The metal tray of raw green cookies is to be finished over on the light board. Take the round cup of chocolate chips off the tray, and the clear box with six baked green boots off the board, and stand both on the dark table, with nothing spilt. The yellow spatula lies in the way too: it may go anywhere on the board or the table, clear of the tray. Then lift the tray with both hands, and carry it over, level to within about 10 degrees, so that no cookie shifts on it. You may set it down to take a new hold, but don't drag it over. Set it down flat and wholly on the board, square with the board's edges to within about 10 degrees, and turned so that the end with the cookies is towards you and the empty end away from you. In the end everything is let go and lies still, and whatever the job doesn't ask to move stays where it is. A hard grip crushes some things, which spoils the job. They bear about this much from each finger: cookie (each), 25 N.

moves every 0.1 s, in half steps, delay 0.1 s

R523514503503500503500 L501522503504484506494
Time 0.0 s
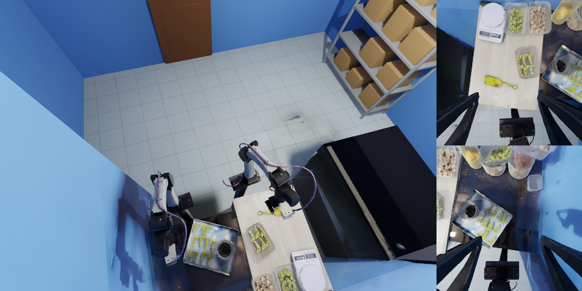C564 R444794247516589457407499464090 L581794296515588455405500468090

R545526506505498504500 L503544508508466512494
R582550511509498508490 L505568513514448519489
R604564510511502509490 L505576513515436522492
R621576508512506512487 L510578513515426522488
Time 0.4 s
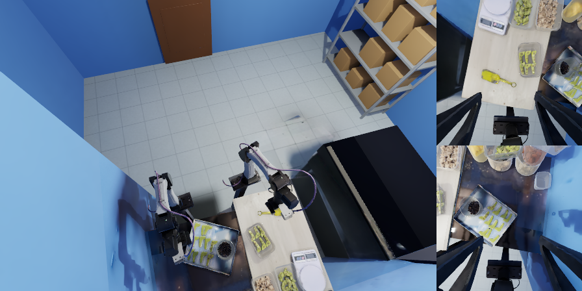C564 R453799250515591462409498458083 L581802297515591462411496455079

R625580504512510514492 L512582514514422523492
R626580502510512513489 L512584514516418524488
R627580503509514515493 L512584514516418524491
R628578505508512512489 L510586513516418522487
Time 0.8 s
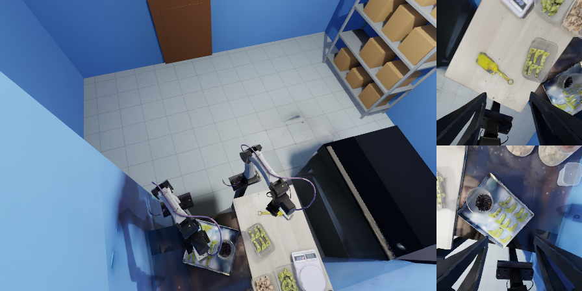C564 R476813253509596472412494453068 L581815299514596476433492427063

R633572505508512512492 L508588517516418522492
R636564502505510509489 L507592518516418522488
R638564503505508509493 L507592518516420522492
R634572508508508512489 L507600518517426521490
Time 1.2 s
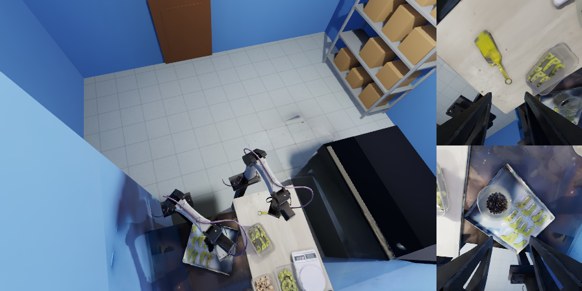C564 R498827256500598479413490452054 L582829300508599490464493407048

R628578512510506513492 L505604518515430520494
R593586507508506512493 L503604514511446516495
R556594507508506512500 L502600510508458512500
R519584502505506509500 L503584503504472506500
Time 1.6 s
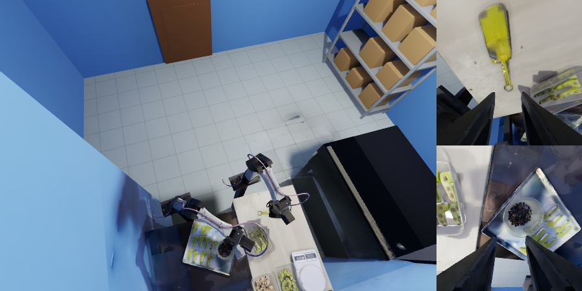C564 R519841256496599483413488452043 L582846303501600500493500400039

R509570493 L504570502501482503500
R506542492 L504542502500488500500
R502526496 L504520502500490500500
R500518500 L503506503501492503500
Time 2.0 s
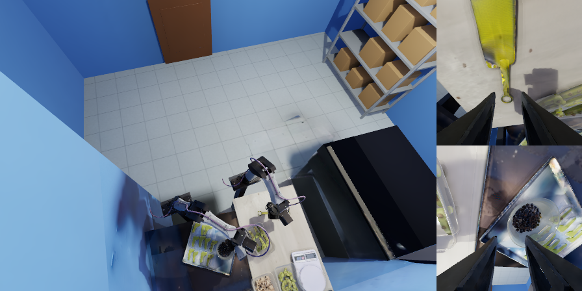C564 R521850256494599485413487453042 L583856302500600499500499400039

R497516503 L498504510503494503500
R492516503504502506500 L496506514507494505500
R491514505504502506500 L495506517507494505500
R492510503 L495506517507496505500
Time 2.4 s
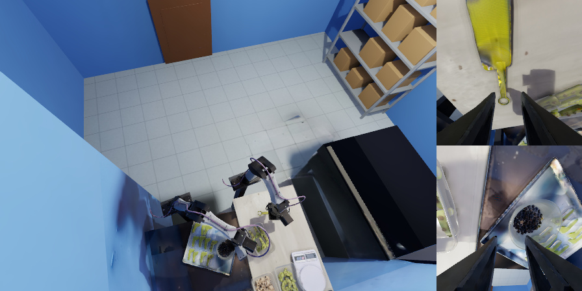C564 R522852256494599484413487453042 L584856301501600498502498400039

R497502503 L494504515507496505500
R497498503 L493502512506498502500
R497498503 L494502508
R497498503 L496500505
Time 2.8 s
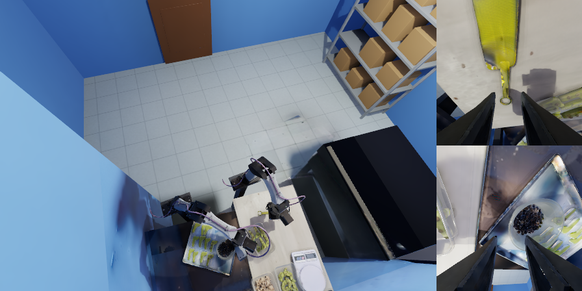C564 R521853256493599485412487454042 L583857303499600500504500400039

hold
hold
hold
hold
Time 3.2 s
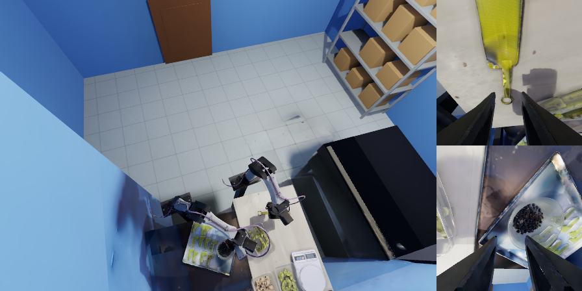C564 R521853256492599485413486453042 L583857303499600501504501400039

hold
R499514497 L504512502
R498528495 L507526503
R497536492 L510536502
R500536489 L514540497
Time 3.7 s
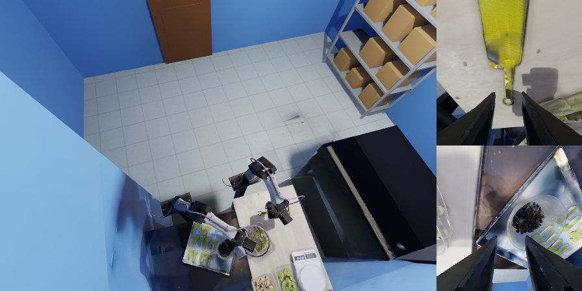C564 R520855257491599486413486453042 L582859304498600502504502400039

R506534487 L518536495
R506532487 L518528493
R507530488 L517524492495502496500
R506530487 L515522491
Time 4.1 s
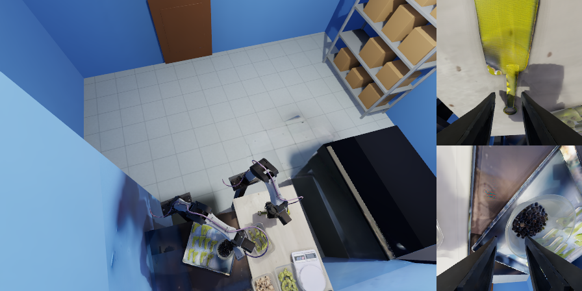C564 R519859256491599486412486454042 L582864305498600502505502400039

R506524487499498497495 L514520493
R507518490499498497495 L512514492
R506512492499498497492 L511508494497502497495
R505510493499498497492 L511506496496502498495
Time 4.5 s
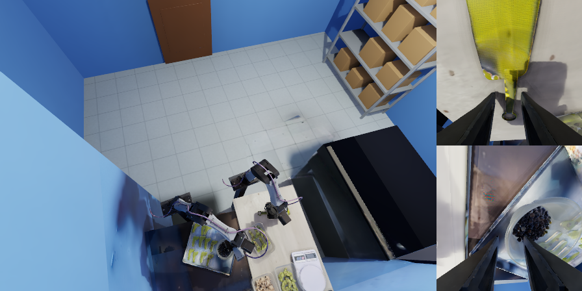C564 R519862256492599486412486455037 L583867305498600501505502400038

R502508494498498499492 L510506498498502499492
R502508494498498499492 L510504498498502499492
R502506494498498499492 L509504495498502499492
R502506496500498500492 L506504496498502499492
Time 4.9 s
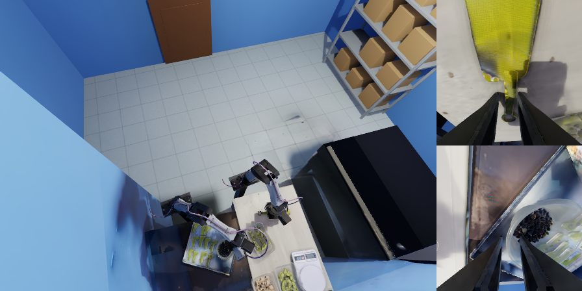C564 R520862255493599486412487455024 L583867305498600501505501400027

R499504497500498500492 L506502496498502499492
R501502498500498500492 L503500497498502499492
R500498500500500500493 L503500499500500500492
R500498500500500500494 L500500500500500500493
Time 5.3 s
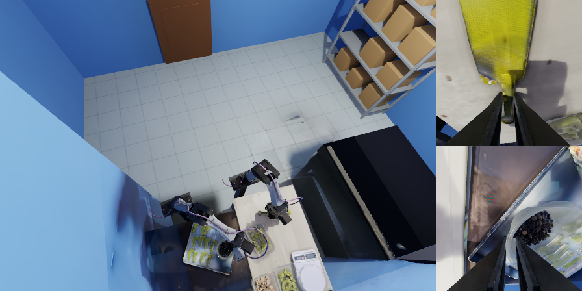C564 R520863255493599486412487454013 L584867304499600500504500400016

R500498500500500500495 L500500500500500500493
R500498500500500500495 L500500500500500500495
R500498500500500500495 L500500500500500500495
R500498500500500500495 L500500500500500500506
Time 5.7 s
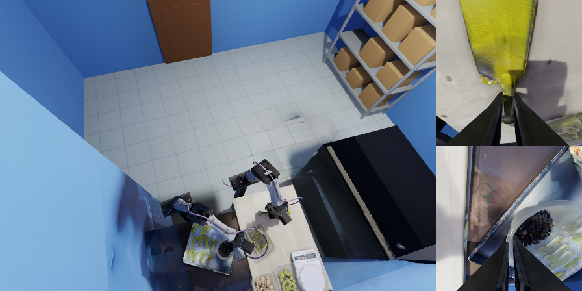C564 R520863255493599486412487454005 L584867304499600500504500400015

hold
R500482500500500500506 L500480500
R500466500 L500460500
R500444500 L500434500
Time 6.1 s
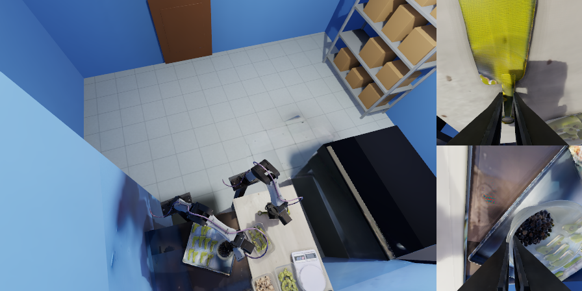C564 R520863255492599486412486454005 L584867304498600501504501400015

R505426498 L502414496
R505422498 L501410498
R500426500 L498418504
R497442503 L494444508
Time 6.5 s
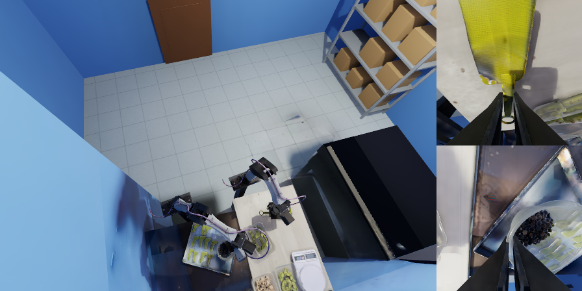C564 R520857255491599486413486454005 L585858303499600500504500400015

R497452503 L493464510
R500458500 L494476508
R505458498496500494500 L497480503
R508458497495500491500 L498480499
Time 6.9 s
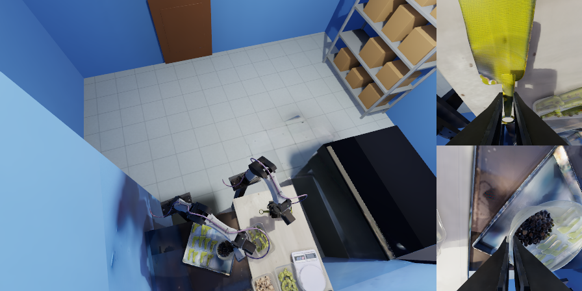C564 R519856255489599488413484453005 L584855304497600502504502400015

R508458497495500491500 L501478498
R506462496495500491500 L502480496
R505472498496500494500 L502486496
R503488497 L502494496
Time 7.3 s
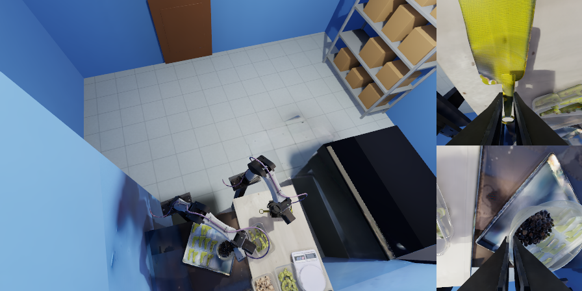C564 R520851255492599486412486454005 L584852304498600501504501400015

hold
R499508502
R499508502
R500508500
R500508500
R500508500
R500508500
R500506500
R500506500
R500506500
R481506488 L518502499500518500500
R463506475 L535502500500536500500
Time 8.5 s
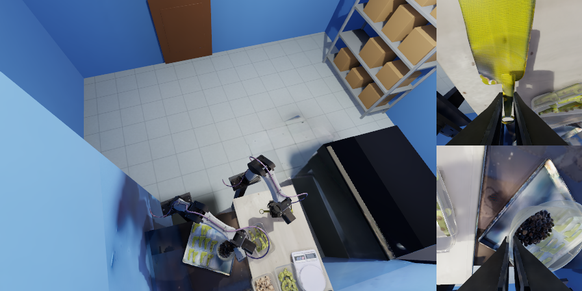C564 R520850255493599485412487454005 L584852304499600500503500400015

R433508458 L550504500500552500500
R413496445 L555510504504562502500
R410480437496498494500 L554514506506570502500
R415474435495494491500 L554514506506574502500
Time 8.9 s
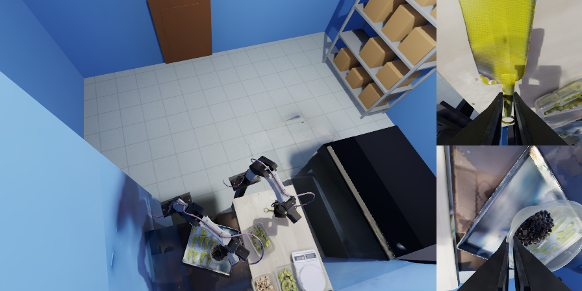C564 R508854249489599488412485456005 L592851303500600499483499402015

R418478437494492493500 L554514506506576502500
R418486438496492494500 L553514508506576502500
R415490439498490495500 L553512508504576502500
R415488439498490495500 L553512508504576502500
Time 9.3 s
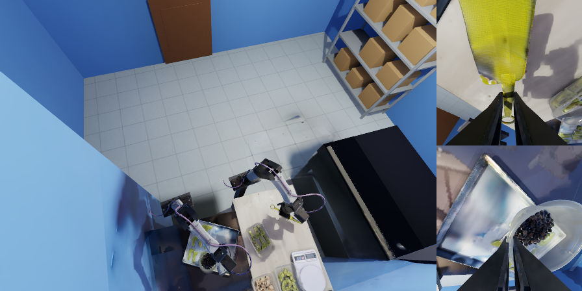C564 R493852238490599488411485457005 L602851303500600499451499413015

R415486439496490494500 L554512506504576502500
R417486440496490494500 L555514504506578502500
R416486442496490494500 L554516506505578504500
R415488439495490496500 L553518508505576504500
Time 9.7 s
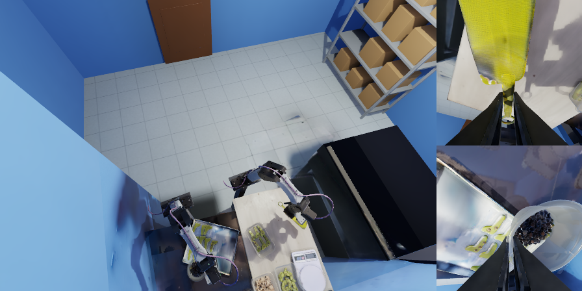C564 R477853228490599489411486457005 L611851303501600499425500434015

R414488441495490496500 L549528508505572504500
R414488441495490496500 L545536506505568504500
R434510450495490496500 L533554503504558506500
R455530457495488496500 L525566502502546505500
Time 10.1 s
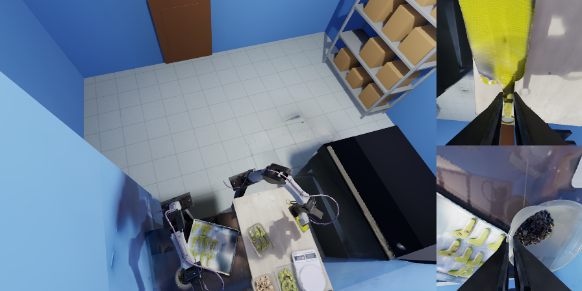C564 R461853220490599488411486457005 L620853304501600500408501462015

R484550471495490496500 L515572500500530504500
R501566487500490496500 L512570498497518501500
R507564499502492496500 L504564500499510502500
R508550497 L499558502499506502500
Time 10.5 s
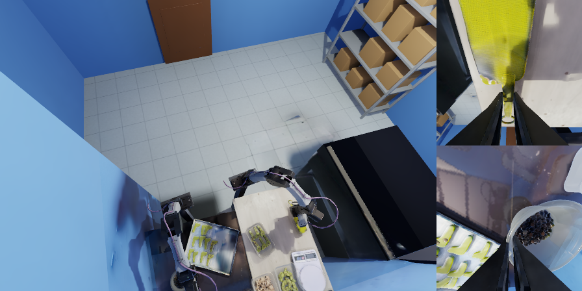C564 R456858216491599487412486455005 L623861304500600501403500476015

R508532492 L499546502
R508522492 L497538503
R506518496 L496532505
R504516502 L493530506
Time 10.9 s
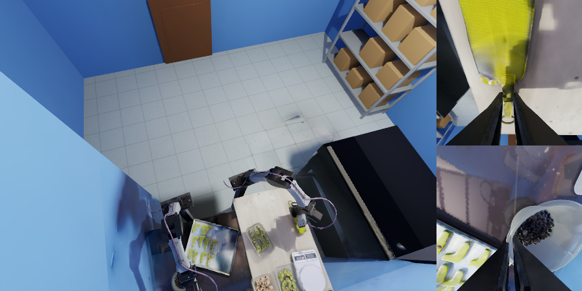C564 R456862215492599486412486454005 L623864303502600500403502478015

R503516503503498499531 L491530507501500507521
R504516506503498499531 L491528507501500507521
R504516506503498499519 L491528507501500507513
R502514505 L491524507501500507500
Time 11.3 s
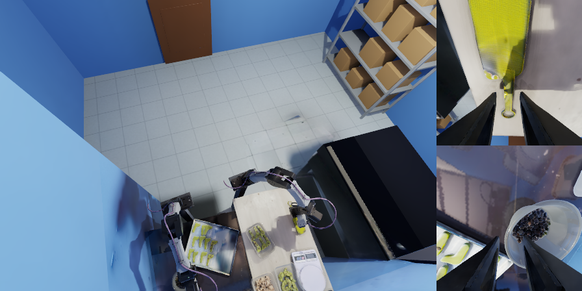C564 R456862214492599485412486454035 L623865304502600500403502478035

R500512504 L494514504
R501506503 L496504498
L499500497
hold
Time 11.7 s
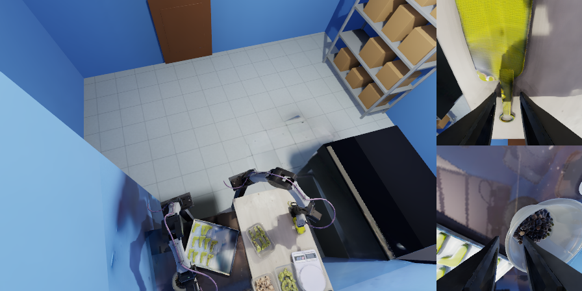C564 R456864215492599486413486453036 L623868305499600501403500478035

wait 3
R502472505 L499478497
R502446510 L498456499
R514414519500496500500 L499422497
R525382522496494498500 L502388496
R570384545490472498500 L503364497
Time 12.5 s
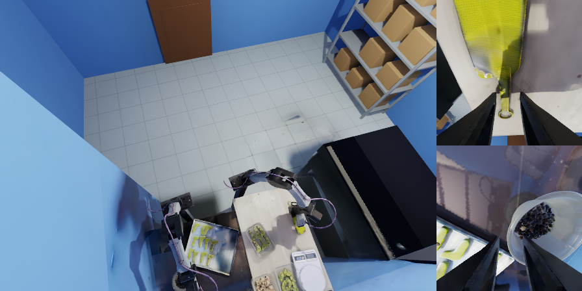C564 R457861217492599489413487452036 L622865305497600502403497478035

R603404570487454499500 L500352500
R628436597491440501500 L493370506
R631460606494434504500 L487392510
R626468602494434504500 L484430513
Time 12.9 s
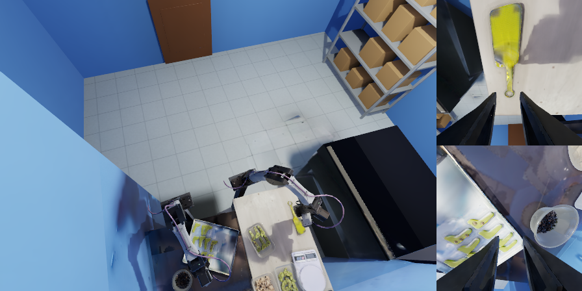C564 R475849228497598483427486433036 L625848303500600499402499478035

R624468597490434502500 L484452513
R625466593488432502500 L490462509
R626466591487432501500 L494464504
R628470588485432500500 L499464502498500495500
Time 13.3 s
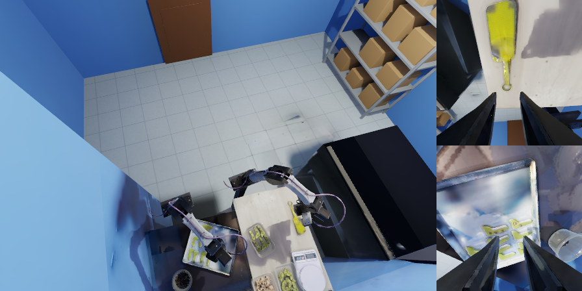C564 R496848246501598483458485410036 L623845304496600502403497478035

R632472583483432499500 L500464500499500493500
R638480579484432497500 L502466501497500492500
R640494580485432500500 L502474501498500495500
R637500581487432501505 L502488501
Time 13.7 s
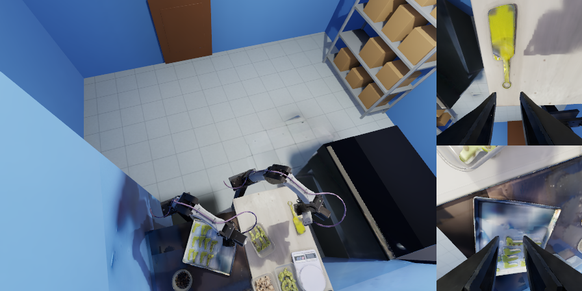C564 R518847263509598480495481402036 L623841304498600501402498478035

R639500582487432501505
R634500577487434499500 L500506500
R626500576487436499500 L500508500
R584514547490454502500 L500508500
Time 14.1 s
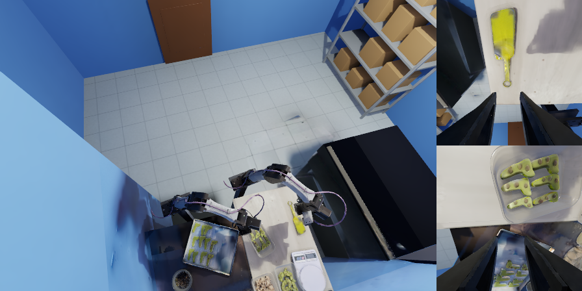C564 R541849278517597481530477408040 L623839304499600500402499478035

R552526520492472503500 L500508500
R520518500495486502500 L500508500
R511504490496496500500 L500508500
R512488488495498496500 L500506500
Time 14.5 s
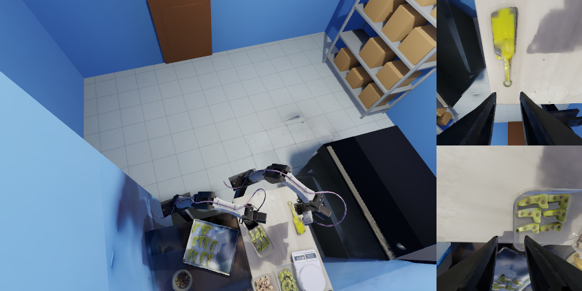C564 R549855284517597482546476414040 L623839304499600500402499478035

R512484488495500496500 L500506500
R512484488495500496500 L501506498
R512484488496502494500 L499506497
R507488490 L500506500
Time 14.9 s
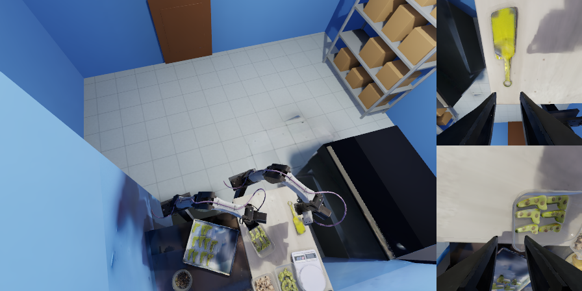C564 R550854284518597482547476415040 L623839304499600500402499478035

R503494493 L500506500
R502496494
R503496499
R503496499
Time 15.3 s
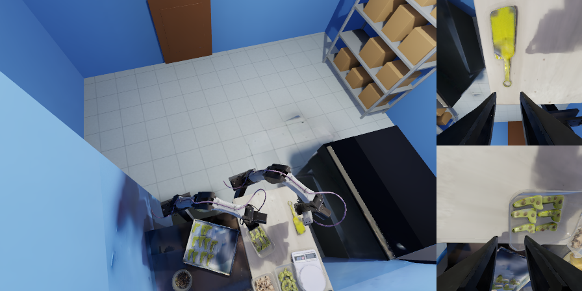C564 R550853283519596481546474415040 L623840304499600501402499478035

R502496501
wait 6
R505510498
R511524496
R514536493500502500500
R514546493
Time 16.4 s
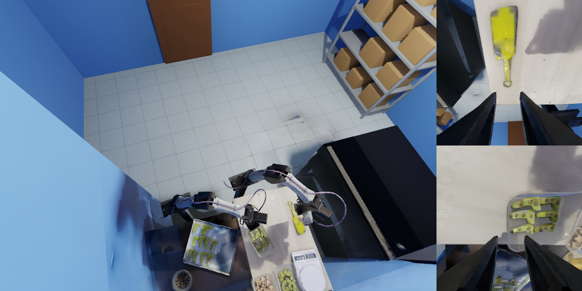C564 R551854283520596480546473415040 L623840304499600501402499478036

R509548493
R508542492
R506536492
R506534492
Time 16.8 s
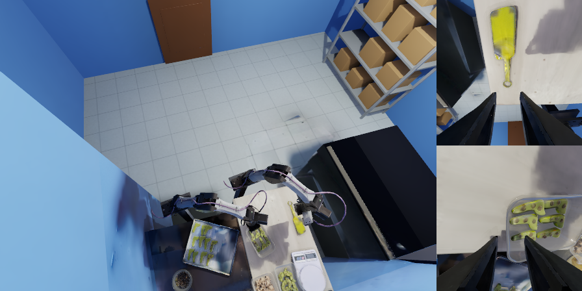C564 R553858282520596480545473415040 L623840304499600501402499478036

R502532494501502503495
R500530496500502504495
R499526497500502504492
R499522497501502503492
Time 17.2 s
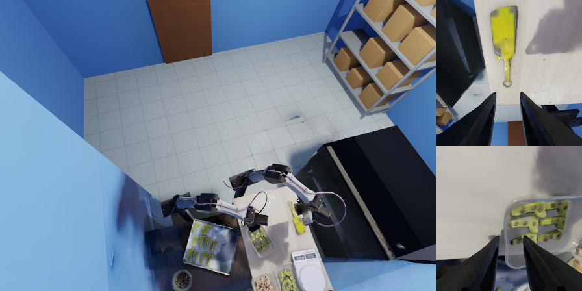C564 R553860281520596480545473415035 L623840304499600501402499478036

R498520499501502503492
R498518499501502503492
R496518498501502503492
R496518498500502504492
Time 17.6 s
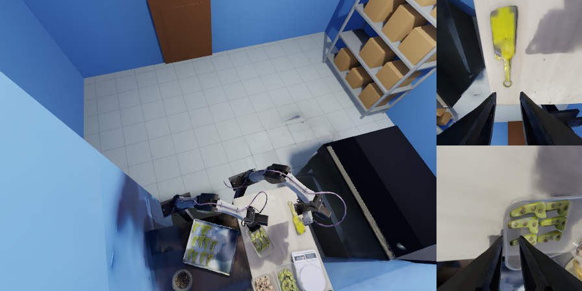C564 R554861281520596480545473415023 L623840304499600501402499478036

R496518500500502504492
R496514500501500503492
R498506499502500501493
R500498500500500500495
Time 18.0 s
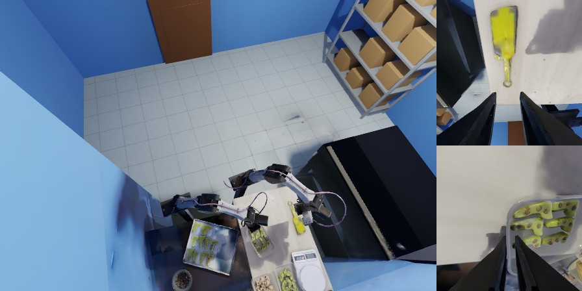C564 R553863281519596480545474415011 L623840304499600501402499478036

R500498500500500500495
R500498500500500500495
hold
hold
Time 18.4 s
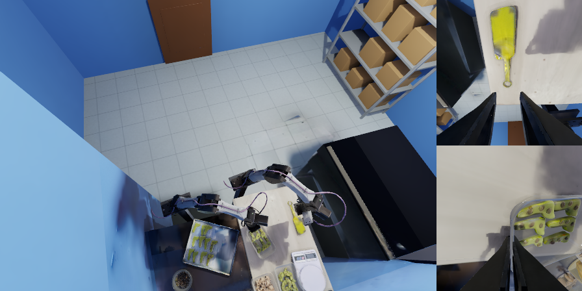C564 R553863281519596480545474415003 L623840304499600501402499478036

hold
R495482502500500500506
R492466503
R485446504
R482426507
R482414507
R487408505
R497420503499500491500
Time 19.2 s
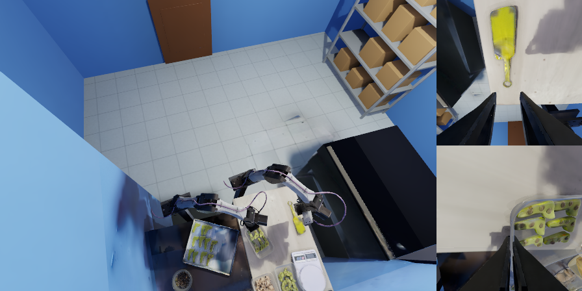C564 R550859282515597481546476414003 L623840304499600501402499478036

R499438502499500493500
R501454503499500493500
R504462502499500493500
R504462502499498493500
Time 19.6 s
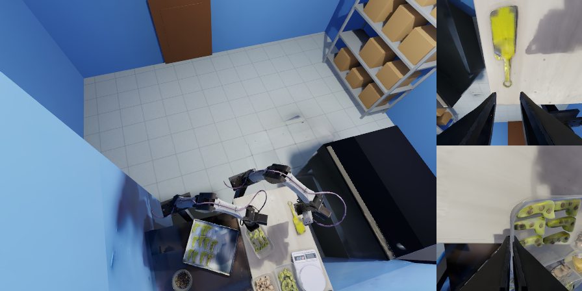C564 R549855282515597481545476414003 L623840304499600501402499478036

R504462502499498493500
R506464501499498493500
R506470501499498493500
R506484501
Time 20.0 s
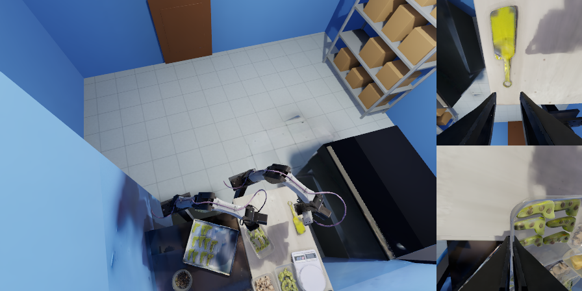C564 R550852282517596480545474414003 L623840304499600501402499478036

hold
R501506503
R500506500
R500506500
R500506500
R500506500
R500506500
R500506500
R500506500
R499506502
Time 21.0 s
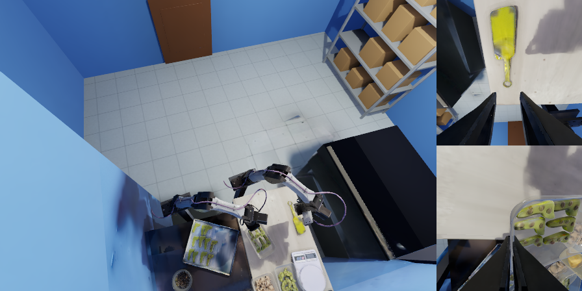C564 R550850282519596480545473415003 L623840304499600501402499478036

R497506501
R497506501
R497506501
R474506500501504503500
R449506498501508503500
R409500494502514501500
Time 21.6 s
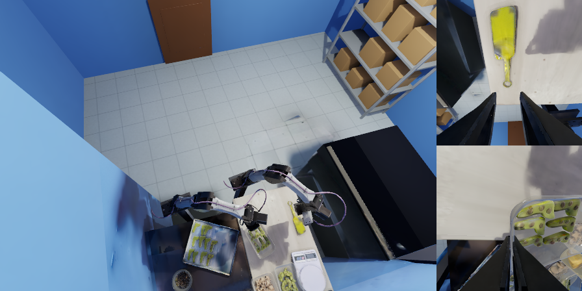C564 R548852282518596480545474415003 L623840304499600501402499478036

R388480487500520496500
R372468480498526488500
R364468476495528487500
R357478478497528488500
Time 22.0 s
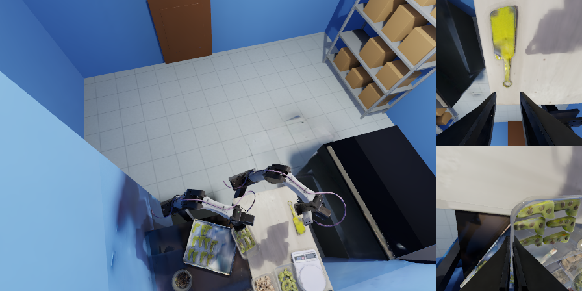C564 R526852282513597481540477411003 L623840304499600501402499478036

R353486478495530491500
R351490477495530491500 L472498494500494500500
R348490478496530494500 L445498491500486500500
R346492477495528496500 L398494484499474497500
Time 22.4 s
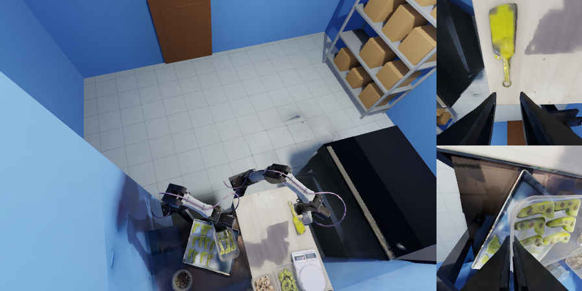C564 R499851279512597478526476407003 L621842305497600502403497477036

R344492478497528497500 L371476471495464491500
R340496483498524499500 L355462463491454485500
R335500490501520503500 L353464463491446485500
R332502495502518505500 L351476466491438490500
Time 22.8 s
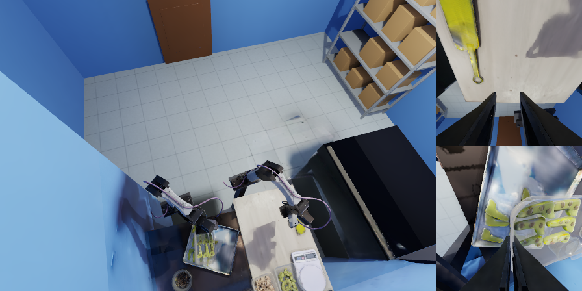C564 R473849275512595472506471404003 L597842302495600505406497467036

R332506501506514507500 L350486468492434492500
R332508506508510508500 L348492469492432492500
R337510510510506507500 L344492468492432492500
R359520513511498505500 L344496468490430493500
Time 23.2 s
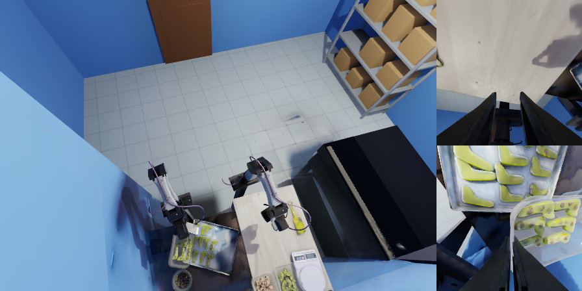C564 R443848271505595468486469406003 L570842298498600506414501448036

R383528513511490500500 L345500466489428495500
R436554512508482497500 L346506468491426496500
R476572505504476495500 L345510466491426496500
R506576496500476496500 L345518466493426497500
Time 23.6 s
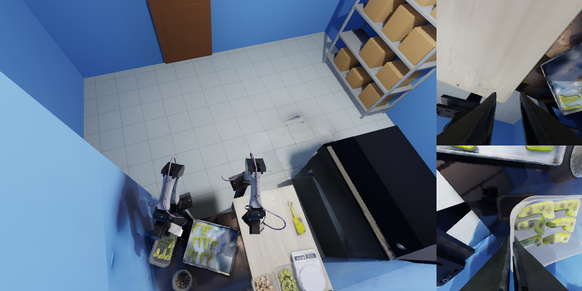C564 R422854274500596473478474406003 L543844294499600504428502430036

R507566488495484496500 L344522459492428499500
R504546480491492496500 L343520454490428498500
R502534479491496496500 L340518451489428500500
R504518480491496496500 L358530456491434501500
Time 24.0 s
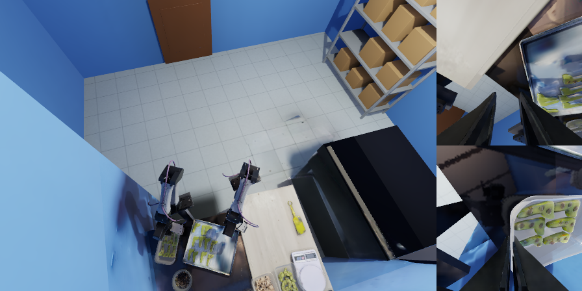C564 R423865275503597476486477404003 L516849290501600505448505415036

R504510485493498497500 L376540464493440501500
R506506492 L426550475493454501500
R505504498 L460552481493468501500
R506504501502498494531 L488530482493478501500
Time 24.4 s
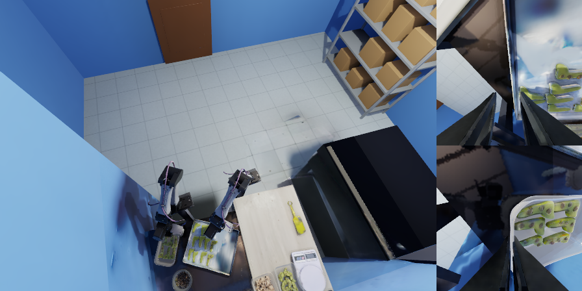C564 R422867273503596472487473405003 L497858287501600504468504405036

R507504503502498494531 L497516488496486500500
R508504506502500494519 L499504491496492500500
R508504506 L501500494496494498500
R506504507
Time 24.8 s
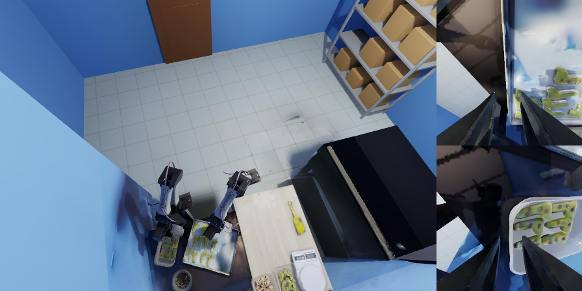C564 R423867272504596472487472405033 L496860285499600502473501404036

R504504506 L503500499
R504502506 L505500498
R502502505 L505500498
R500502504 L504500500
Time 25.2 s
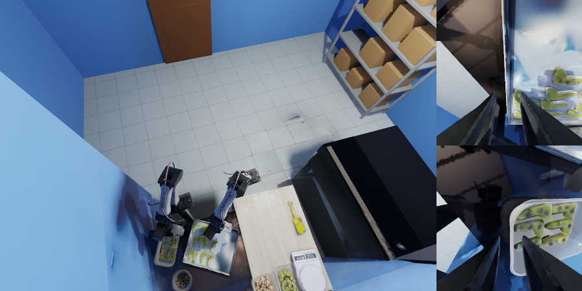C564 R423867272505596472487472405033 L496861285499600501475501403036

R500502504
hold
hold
hold
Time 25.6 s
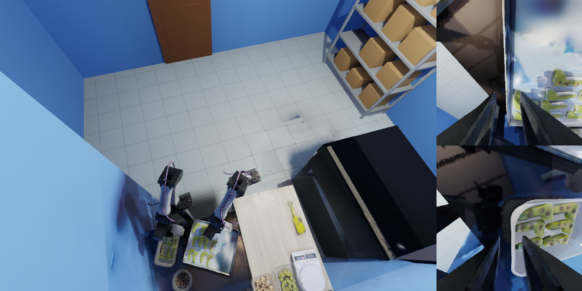C564 R423867273505596472487473405033 L496861285500600501475501403036

hold
hold
R499474508
R498448514
R503418512502500501500
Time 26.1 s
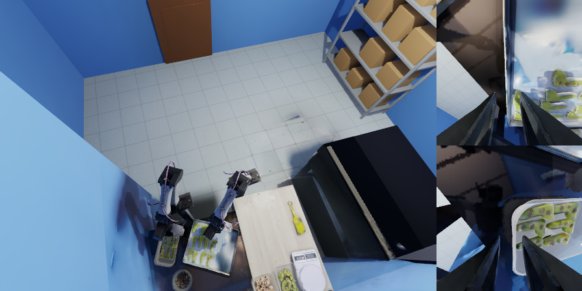C564 R423866274505596472486473405033 L496861285501600501475501403036

R512402507
R554428475511500496500
R592462448518502493500
R615490419524510491500
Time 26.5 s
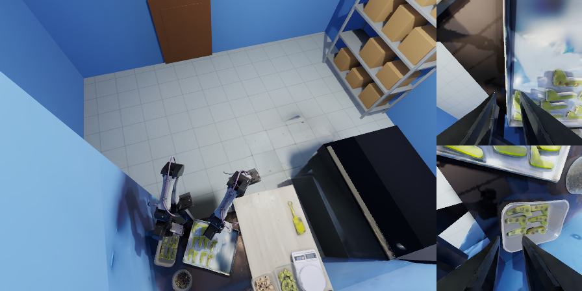C564 R428853271507596471489472405033 L496861285501600501475501403036

R611494395519522495500
R610486371508528497500
R617478359501526494500
R621480361501524494500
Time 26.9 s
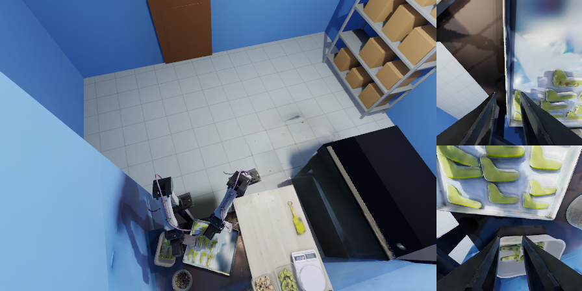C564 R448854258510599489488490401033 L496861285501600501475501403036

R624486368503522493500
R627490376508518492500
R629492383512516492500
R615508404515512491500
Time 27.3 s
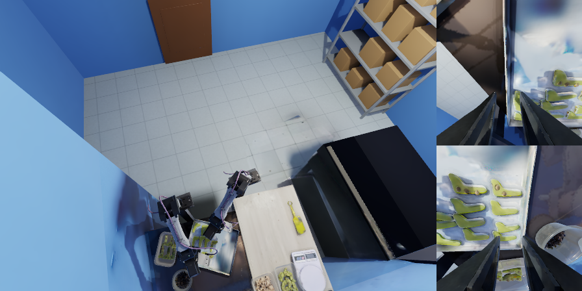C564 R468853236512599490480493402033 L496861285501600501475501403036

R602524424514510493500
R565544465513508495500
R540554487510504498500
R520538500505502498500
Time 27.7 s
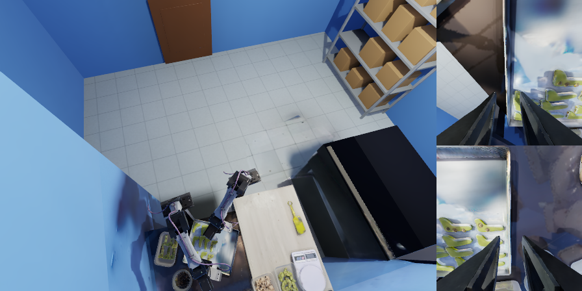C564 R483857223515599495475499403034 L496861285501600501475501403036

R513520495
R513510495
R511510496
R511510496
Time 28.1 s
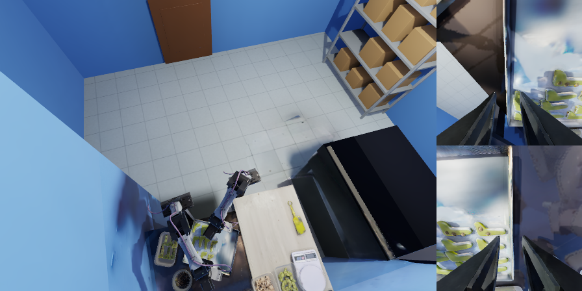C564 R483860224515599497474501404034 L496861285501600501475501403036

R511510496
R510510498
R507506499
R503502497
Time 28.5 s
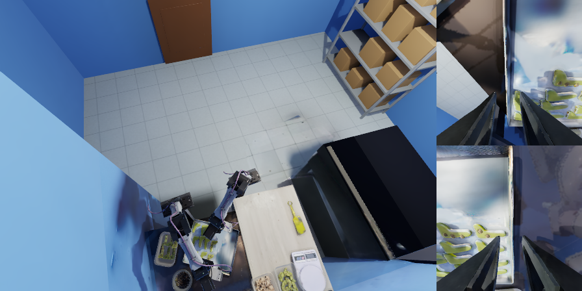C564 R484861224516599497474502403034 L496861285501600501475501403036

R502498496
hold
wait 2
R503514497 L496516498
R506526496 L496528500
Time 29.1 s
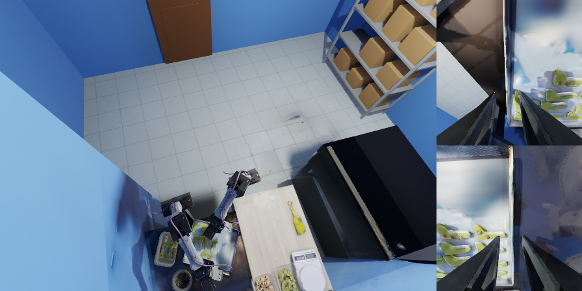C564 R485861223516599497474501403034 L496861285500600501475501403036

R508530497 L496532500
R506532501 L496536500
R506528502 L494538499
R503528503 L495542502
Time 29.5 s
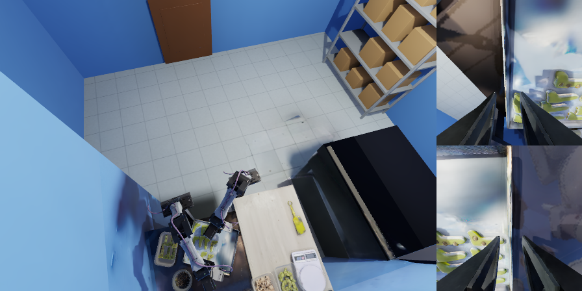C564 R486865222516599497475501403034 L496863285499600499475499403036

R503524503 L497540503
R500524504 L498538506
R500524504 L498536504
R499524506 L498538504
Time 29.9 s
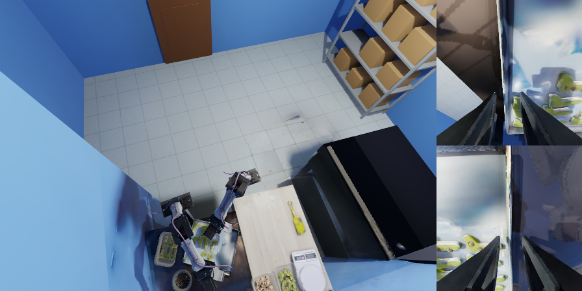C564 R487868222517599496475500403034 L496866285499600499475499403036

R501524507 L498536504
R499518506 L499532506
R499512506 L499526506
R497508507 L499522506
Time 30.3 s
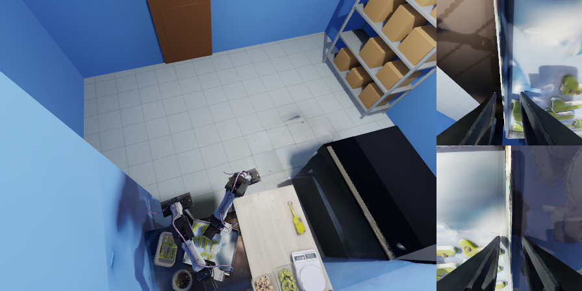C564 R487870222517599496475500403034 L496868284499600499475499403036

R497508507 L499520506
R497508507 L499520506505500498500
R497508507 L501520507505500498500
R497506507 L499518506
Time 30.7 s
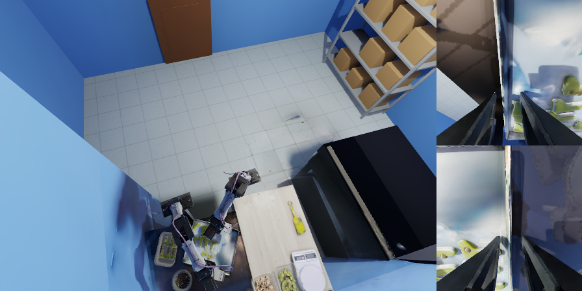C564 R487870222517599496475500403034 L496869284499600499475499403036

R498504506 L500510504
R498502504 L499504502
hold
hold
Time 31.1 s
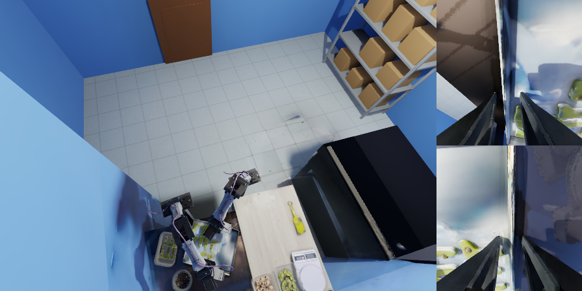C564 R487871223516599497474501403034 L496871285500600501475501403036

hold
hold
R498498499499500502490 L500500500500500500488
R498498499499500502490 L500498500500500500488
R498498499499500502485 L502498501501500498483
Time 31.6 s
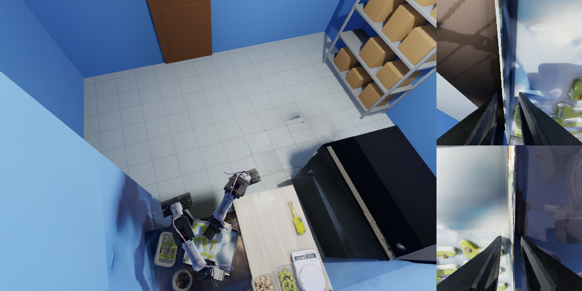C564 R487871223516599497474501403027 L496871285500600501475501403028

R498498499499502502490 L502500501501500498490
R498498499499502502480 L502500501501500498480
R498498499499500502485 L502500501501500498485
R500498500500500500493 L501500498500500500492
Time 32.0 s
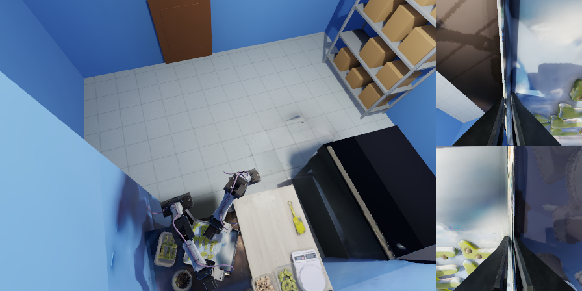C564 R487871223516599496474501403008 L496871285500600501475501403009

R501498498500500500493 L501500498500500500492
R501498498500500500493 L501500498500500500492
R501480498 L501482498
R501462498 L501464498
R501440498 L501442498
R501420498 L500420500
R502412501 L503414503
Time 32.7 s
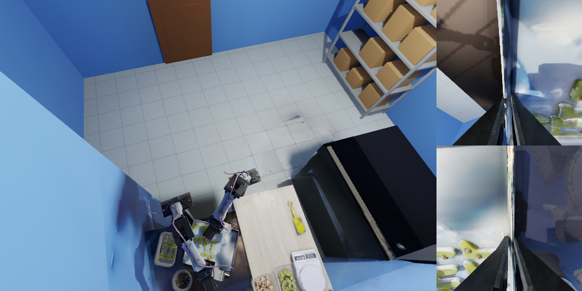C564 R487869222516599497474501403008 L495869285500600502476502403009

R501410503 L504414502
R500422500 L502432501
R501438498 L503448499
R501452498494500499493 L503462499
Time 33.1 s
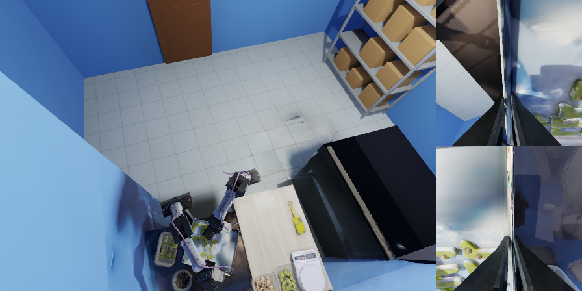C564 R487863223516599499474503403008 L495861285500600503476503403009

R501456498494500499493 L501466498
R501456498494500499493 L502466496
R501456498494500499493 L502466496
R502460496494500498493 L502470496
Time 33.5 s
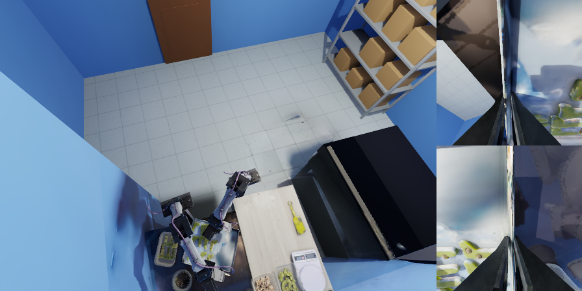C564 R487862223516599499474504403008 L495860286500600503476503403009

R502470494494500498493 L502480496
R504486495 L499492497
R504498495
R504502495
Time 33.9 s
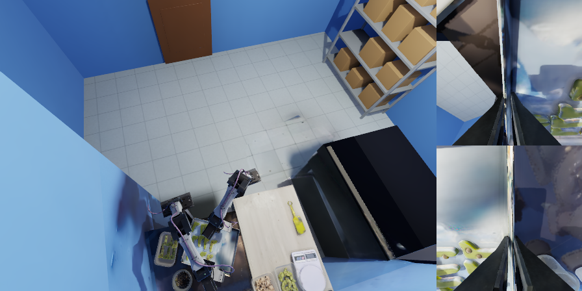C564 R486857223515599497474502404008 L495857285500600501475501403009

R504502495
R504502495
R504502495
R503502497
R503502497
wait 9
R512502507500506500493 L524502504500508500492
R522502514500512500493 L551502509500514500492
R540502528500522500493 L590504519500524500492
R552504542502530501493 L616500528502532501492
R557504555502540501493 L638500533502540501492
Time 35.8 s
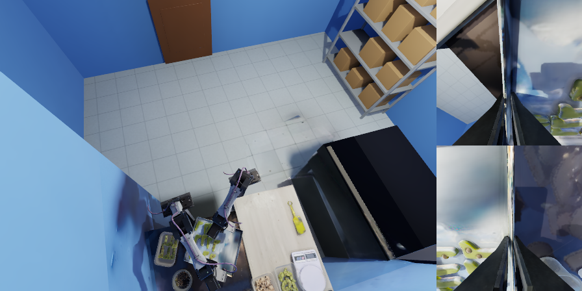C564 R491857224516599496469501405008 L504857286501600500470501405009

R555500559501546503493 L648498531502546501492
R554494561499550502493 L649498527499550502492
R554490561498552504493 L650498521497552503492
R553492564498552504493 L649500518497552503492
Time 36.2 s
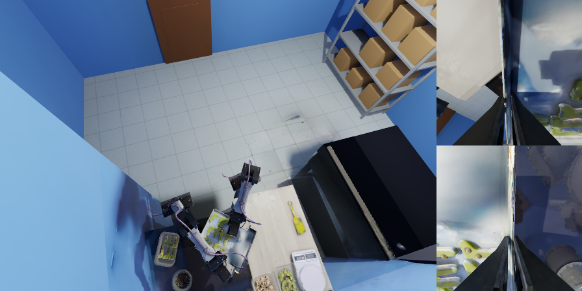C564 R503858234516599495451503413008 L528857292501600503451503413009

R553494564498552504493 L646500515497552503492
R554496567498552504493 L644502514497552503492
R555496569498552506493 L640502513495552502492
R558496573498552506493 L640500513495552502492
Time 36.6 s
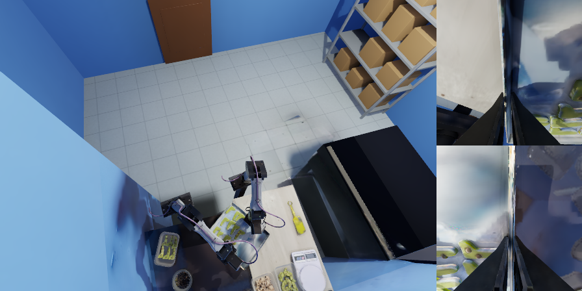C564 R515858244514599491432503427008 L552857295500600504432503426009

R562496573498552506493 L639500510494552499492
R563504575499554506493 L637498505494554498492
R563512575503556508493 L637502500497556497492
R564520580505556509493 L635504499499556497492
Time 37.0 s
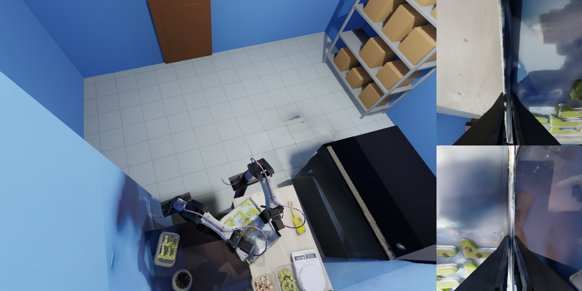C564 R528854256512598485418501443008 L575856297498600501418499442009

R564522584506556507493 L631504500499558497492
R562522583506556507493 L622504500499556497492
R558524582505554509493 L614506499499554497492
R534542558505542509493 L577524498500542496492
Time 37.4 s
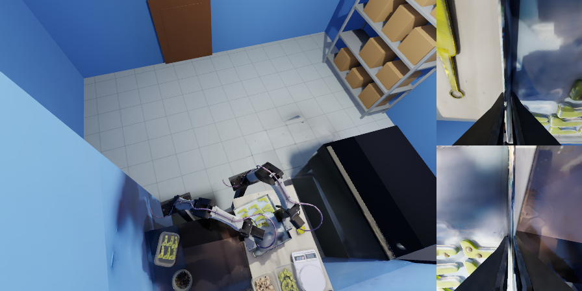C564 R543854268509598482407502463008 L598856298498600501407498462009

R508560536504532511493 L543542497500530496492
R485566515506522511493 L509550495501520498492
R484566502505516509493 L501548492499514497492
R485564496503510508493 L501544494499510497492
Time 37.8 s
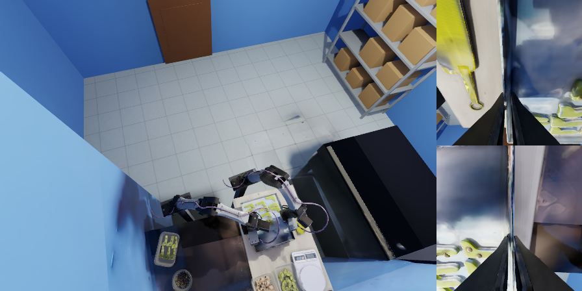C564 R548858275506598482403501474008 L606861298497600501404498474009

R487562494504510506493 L500540496498508495492
R488554493504508506493 L500532496498508495492
R488548493502508505493 L500524496500506496492
R488542493502508505535 L500518496500508496534
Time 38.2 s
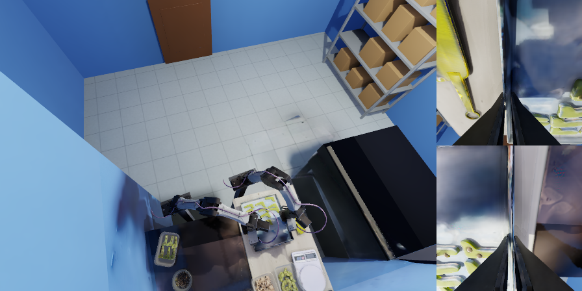C564 R547862276505598483403500475008 L606865298497600501403497474009

R485540494502508505535 L499516497500506496534
R483538493503506508525 L496514498499506497525
R475538493504506511500 L495514502
R471538492503506512500 L495514502
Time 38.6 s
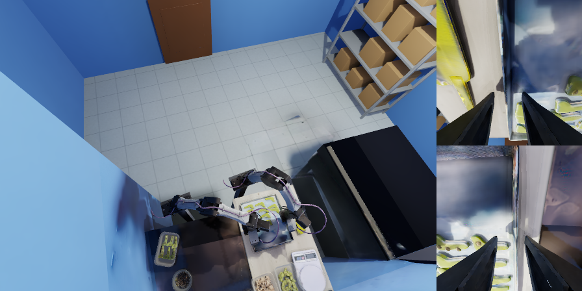C564 R549862276508598482403503476042 L606865298499600500403499477042

R471540492503506512500 L495510502
R472524494503506512500 L498492499
R476504500502504510500 L500476500
R481476503501502507500 L500456500
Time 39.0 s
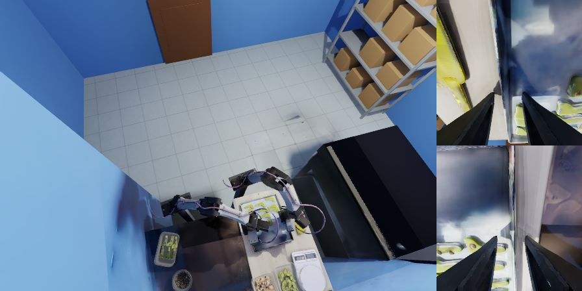C564 R548865276505598483403501477042 L606867298499600501402499478042

R488454503 L502440501
R485426504 L508414497
R488402503 L512394498
R464394498 L533392505
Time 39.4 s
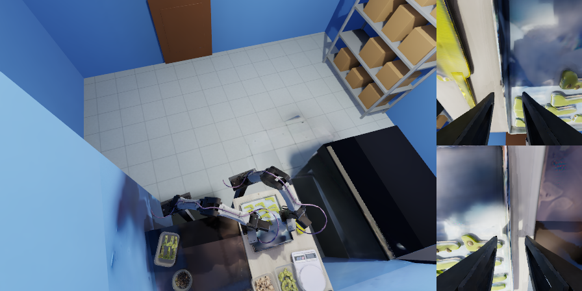C564 R546862277502599484402498478042 L606861298498600501402498478042

R444384493 L547398516
R439394489 L549420523
R440416487 L543440532
R460450487 L519468528507498505500
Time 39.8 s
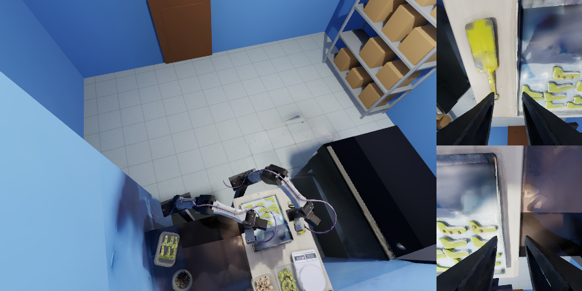C564 R541849277503599484402500479042 L614847297502600498402501478042

R473474493 L504486521508500508500
R485482496 L498498514506500507500
R488480497 L500498511505498504500
R488480497 L503496508
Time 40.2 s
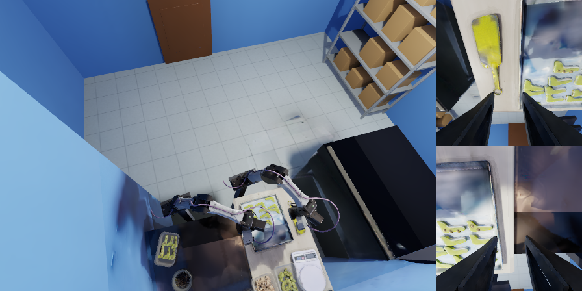C564 R538847276503599484402499479042 L615845299500600500402500479042

R490480498 L504494506
R493482497 L505496504
R497486497 L505498504
R498496499 L503500503
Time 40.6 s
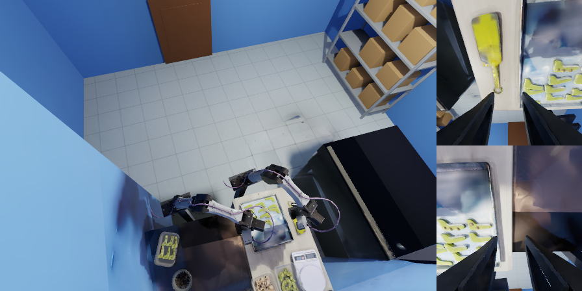C564 R536845276503599484402499478042 L615844299499600501402500479042

hold
hold
hold
hold
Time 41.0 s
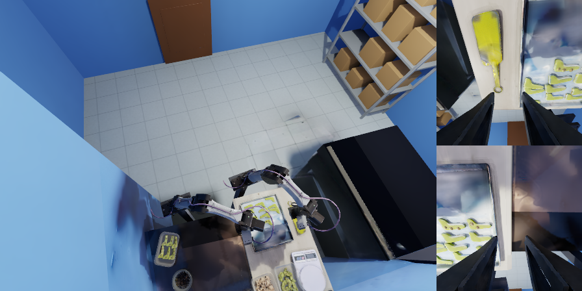C564 R536844276503599484402499478042 L615844300499600501402499478042

hold
hold
hold
hold
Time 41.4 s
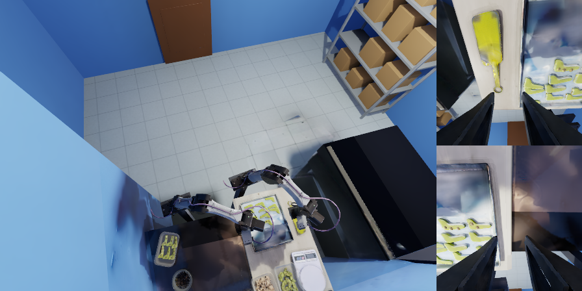C564 R536844276503599484402499478042 L615844299499600501402499478042

hold
hold
hold
hold
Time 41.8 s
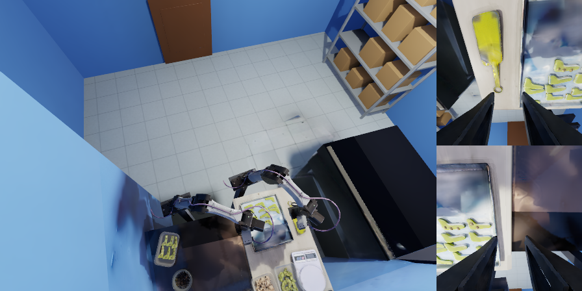C564 R536844276503599484402499478042 L615844299499600501402499478042

hold
hold
hold
hold
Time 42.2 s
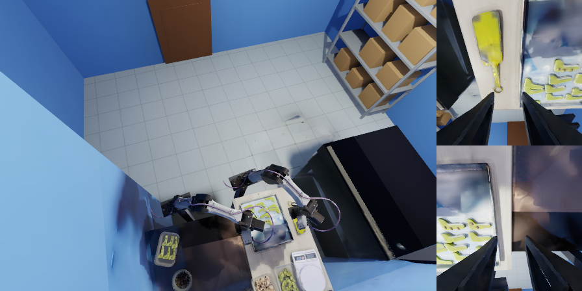C564 R536844276503599484402499478042 L615844299499600501402499478042

done
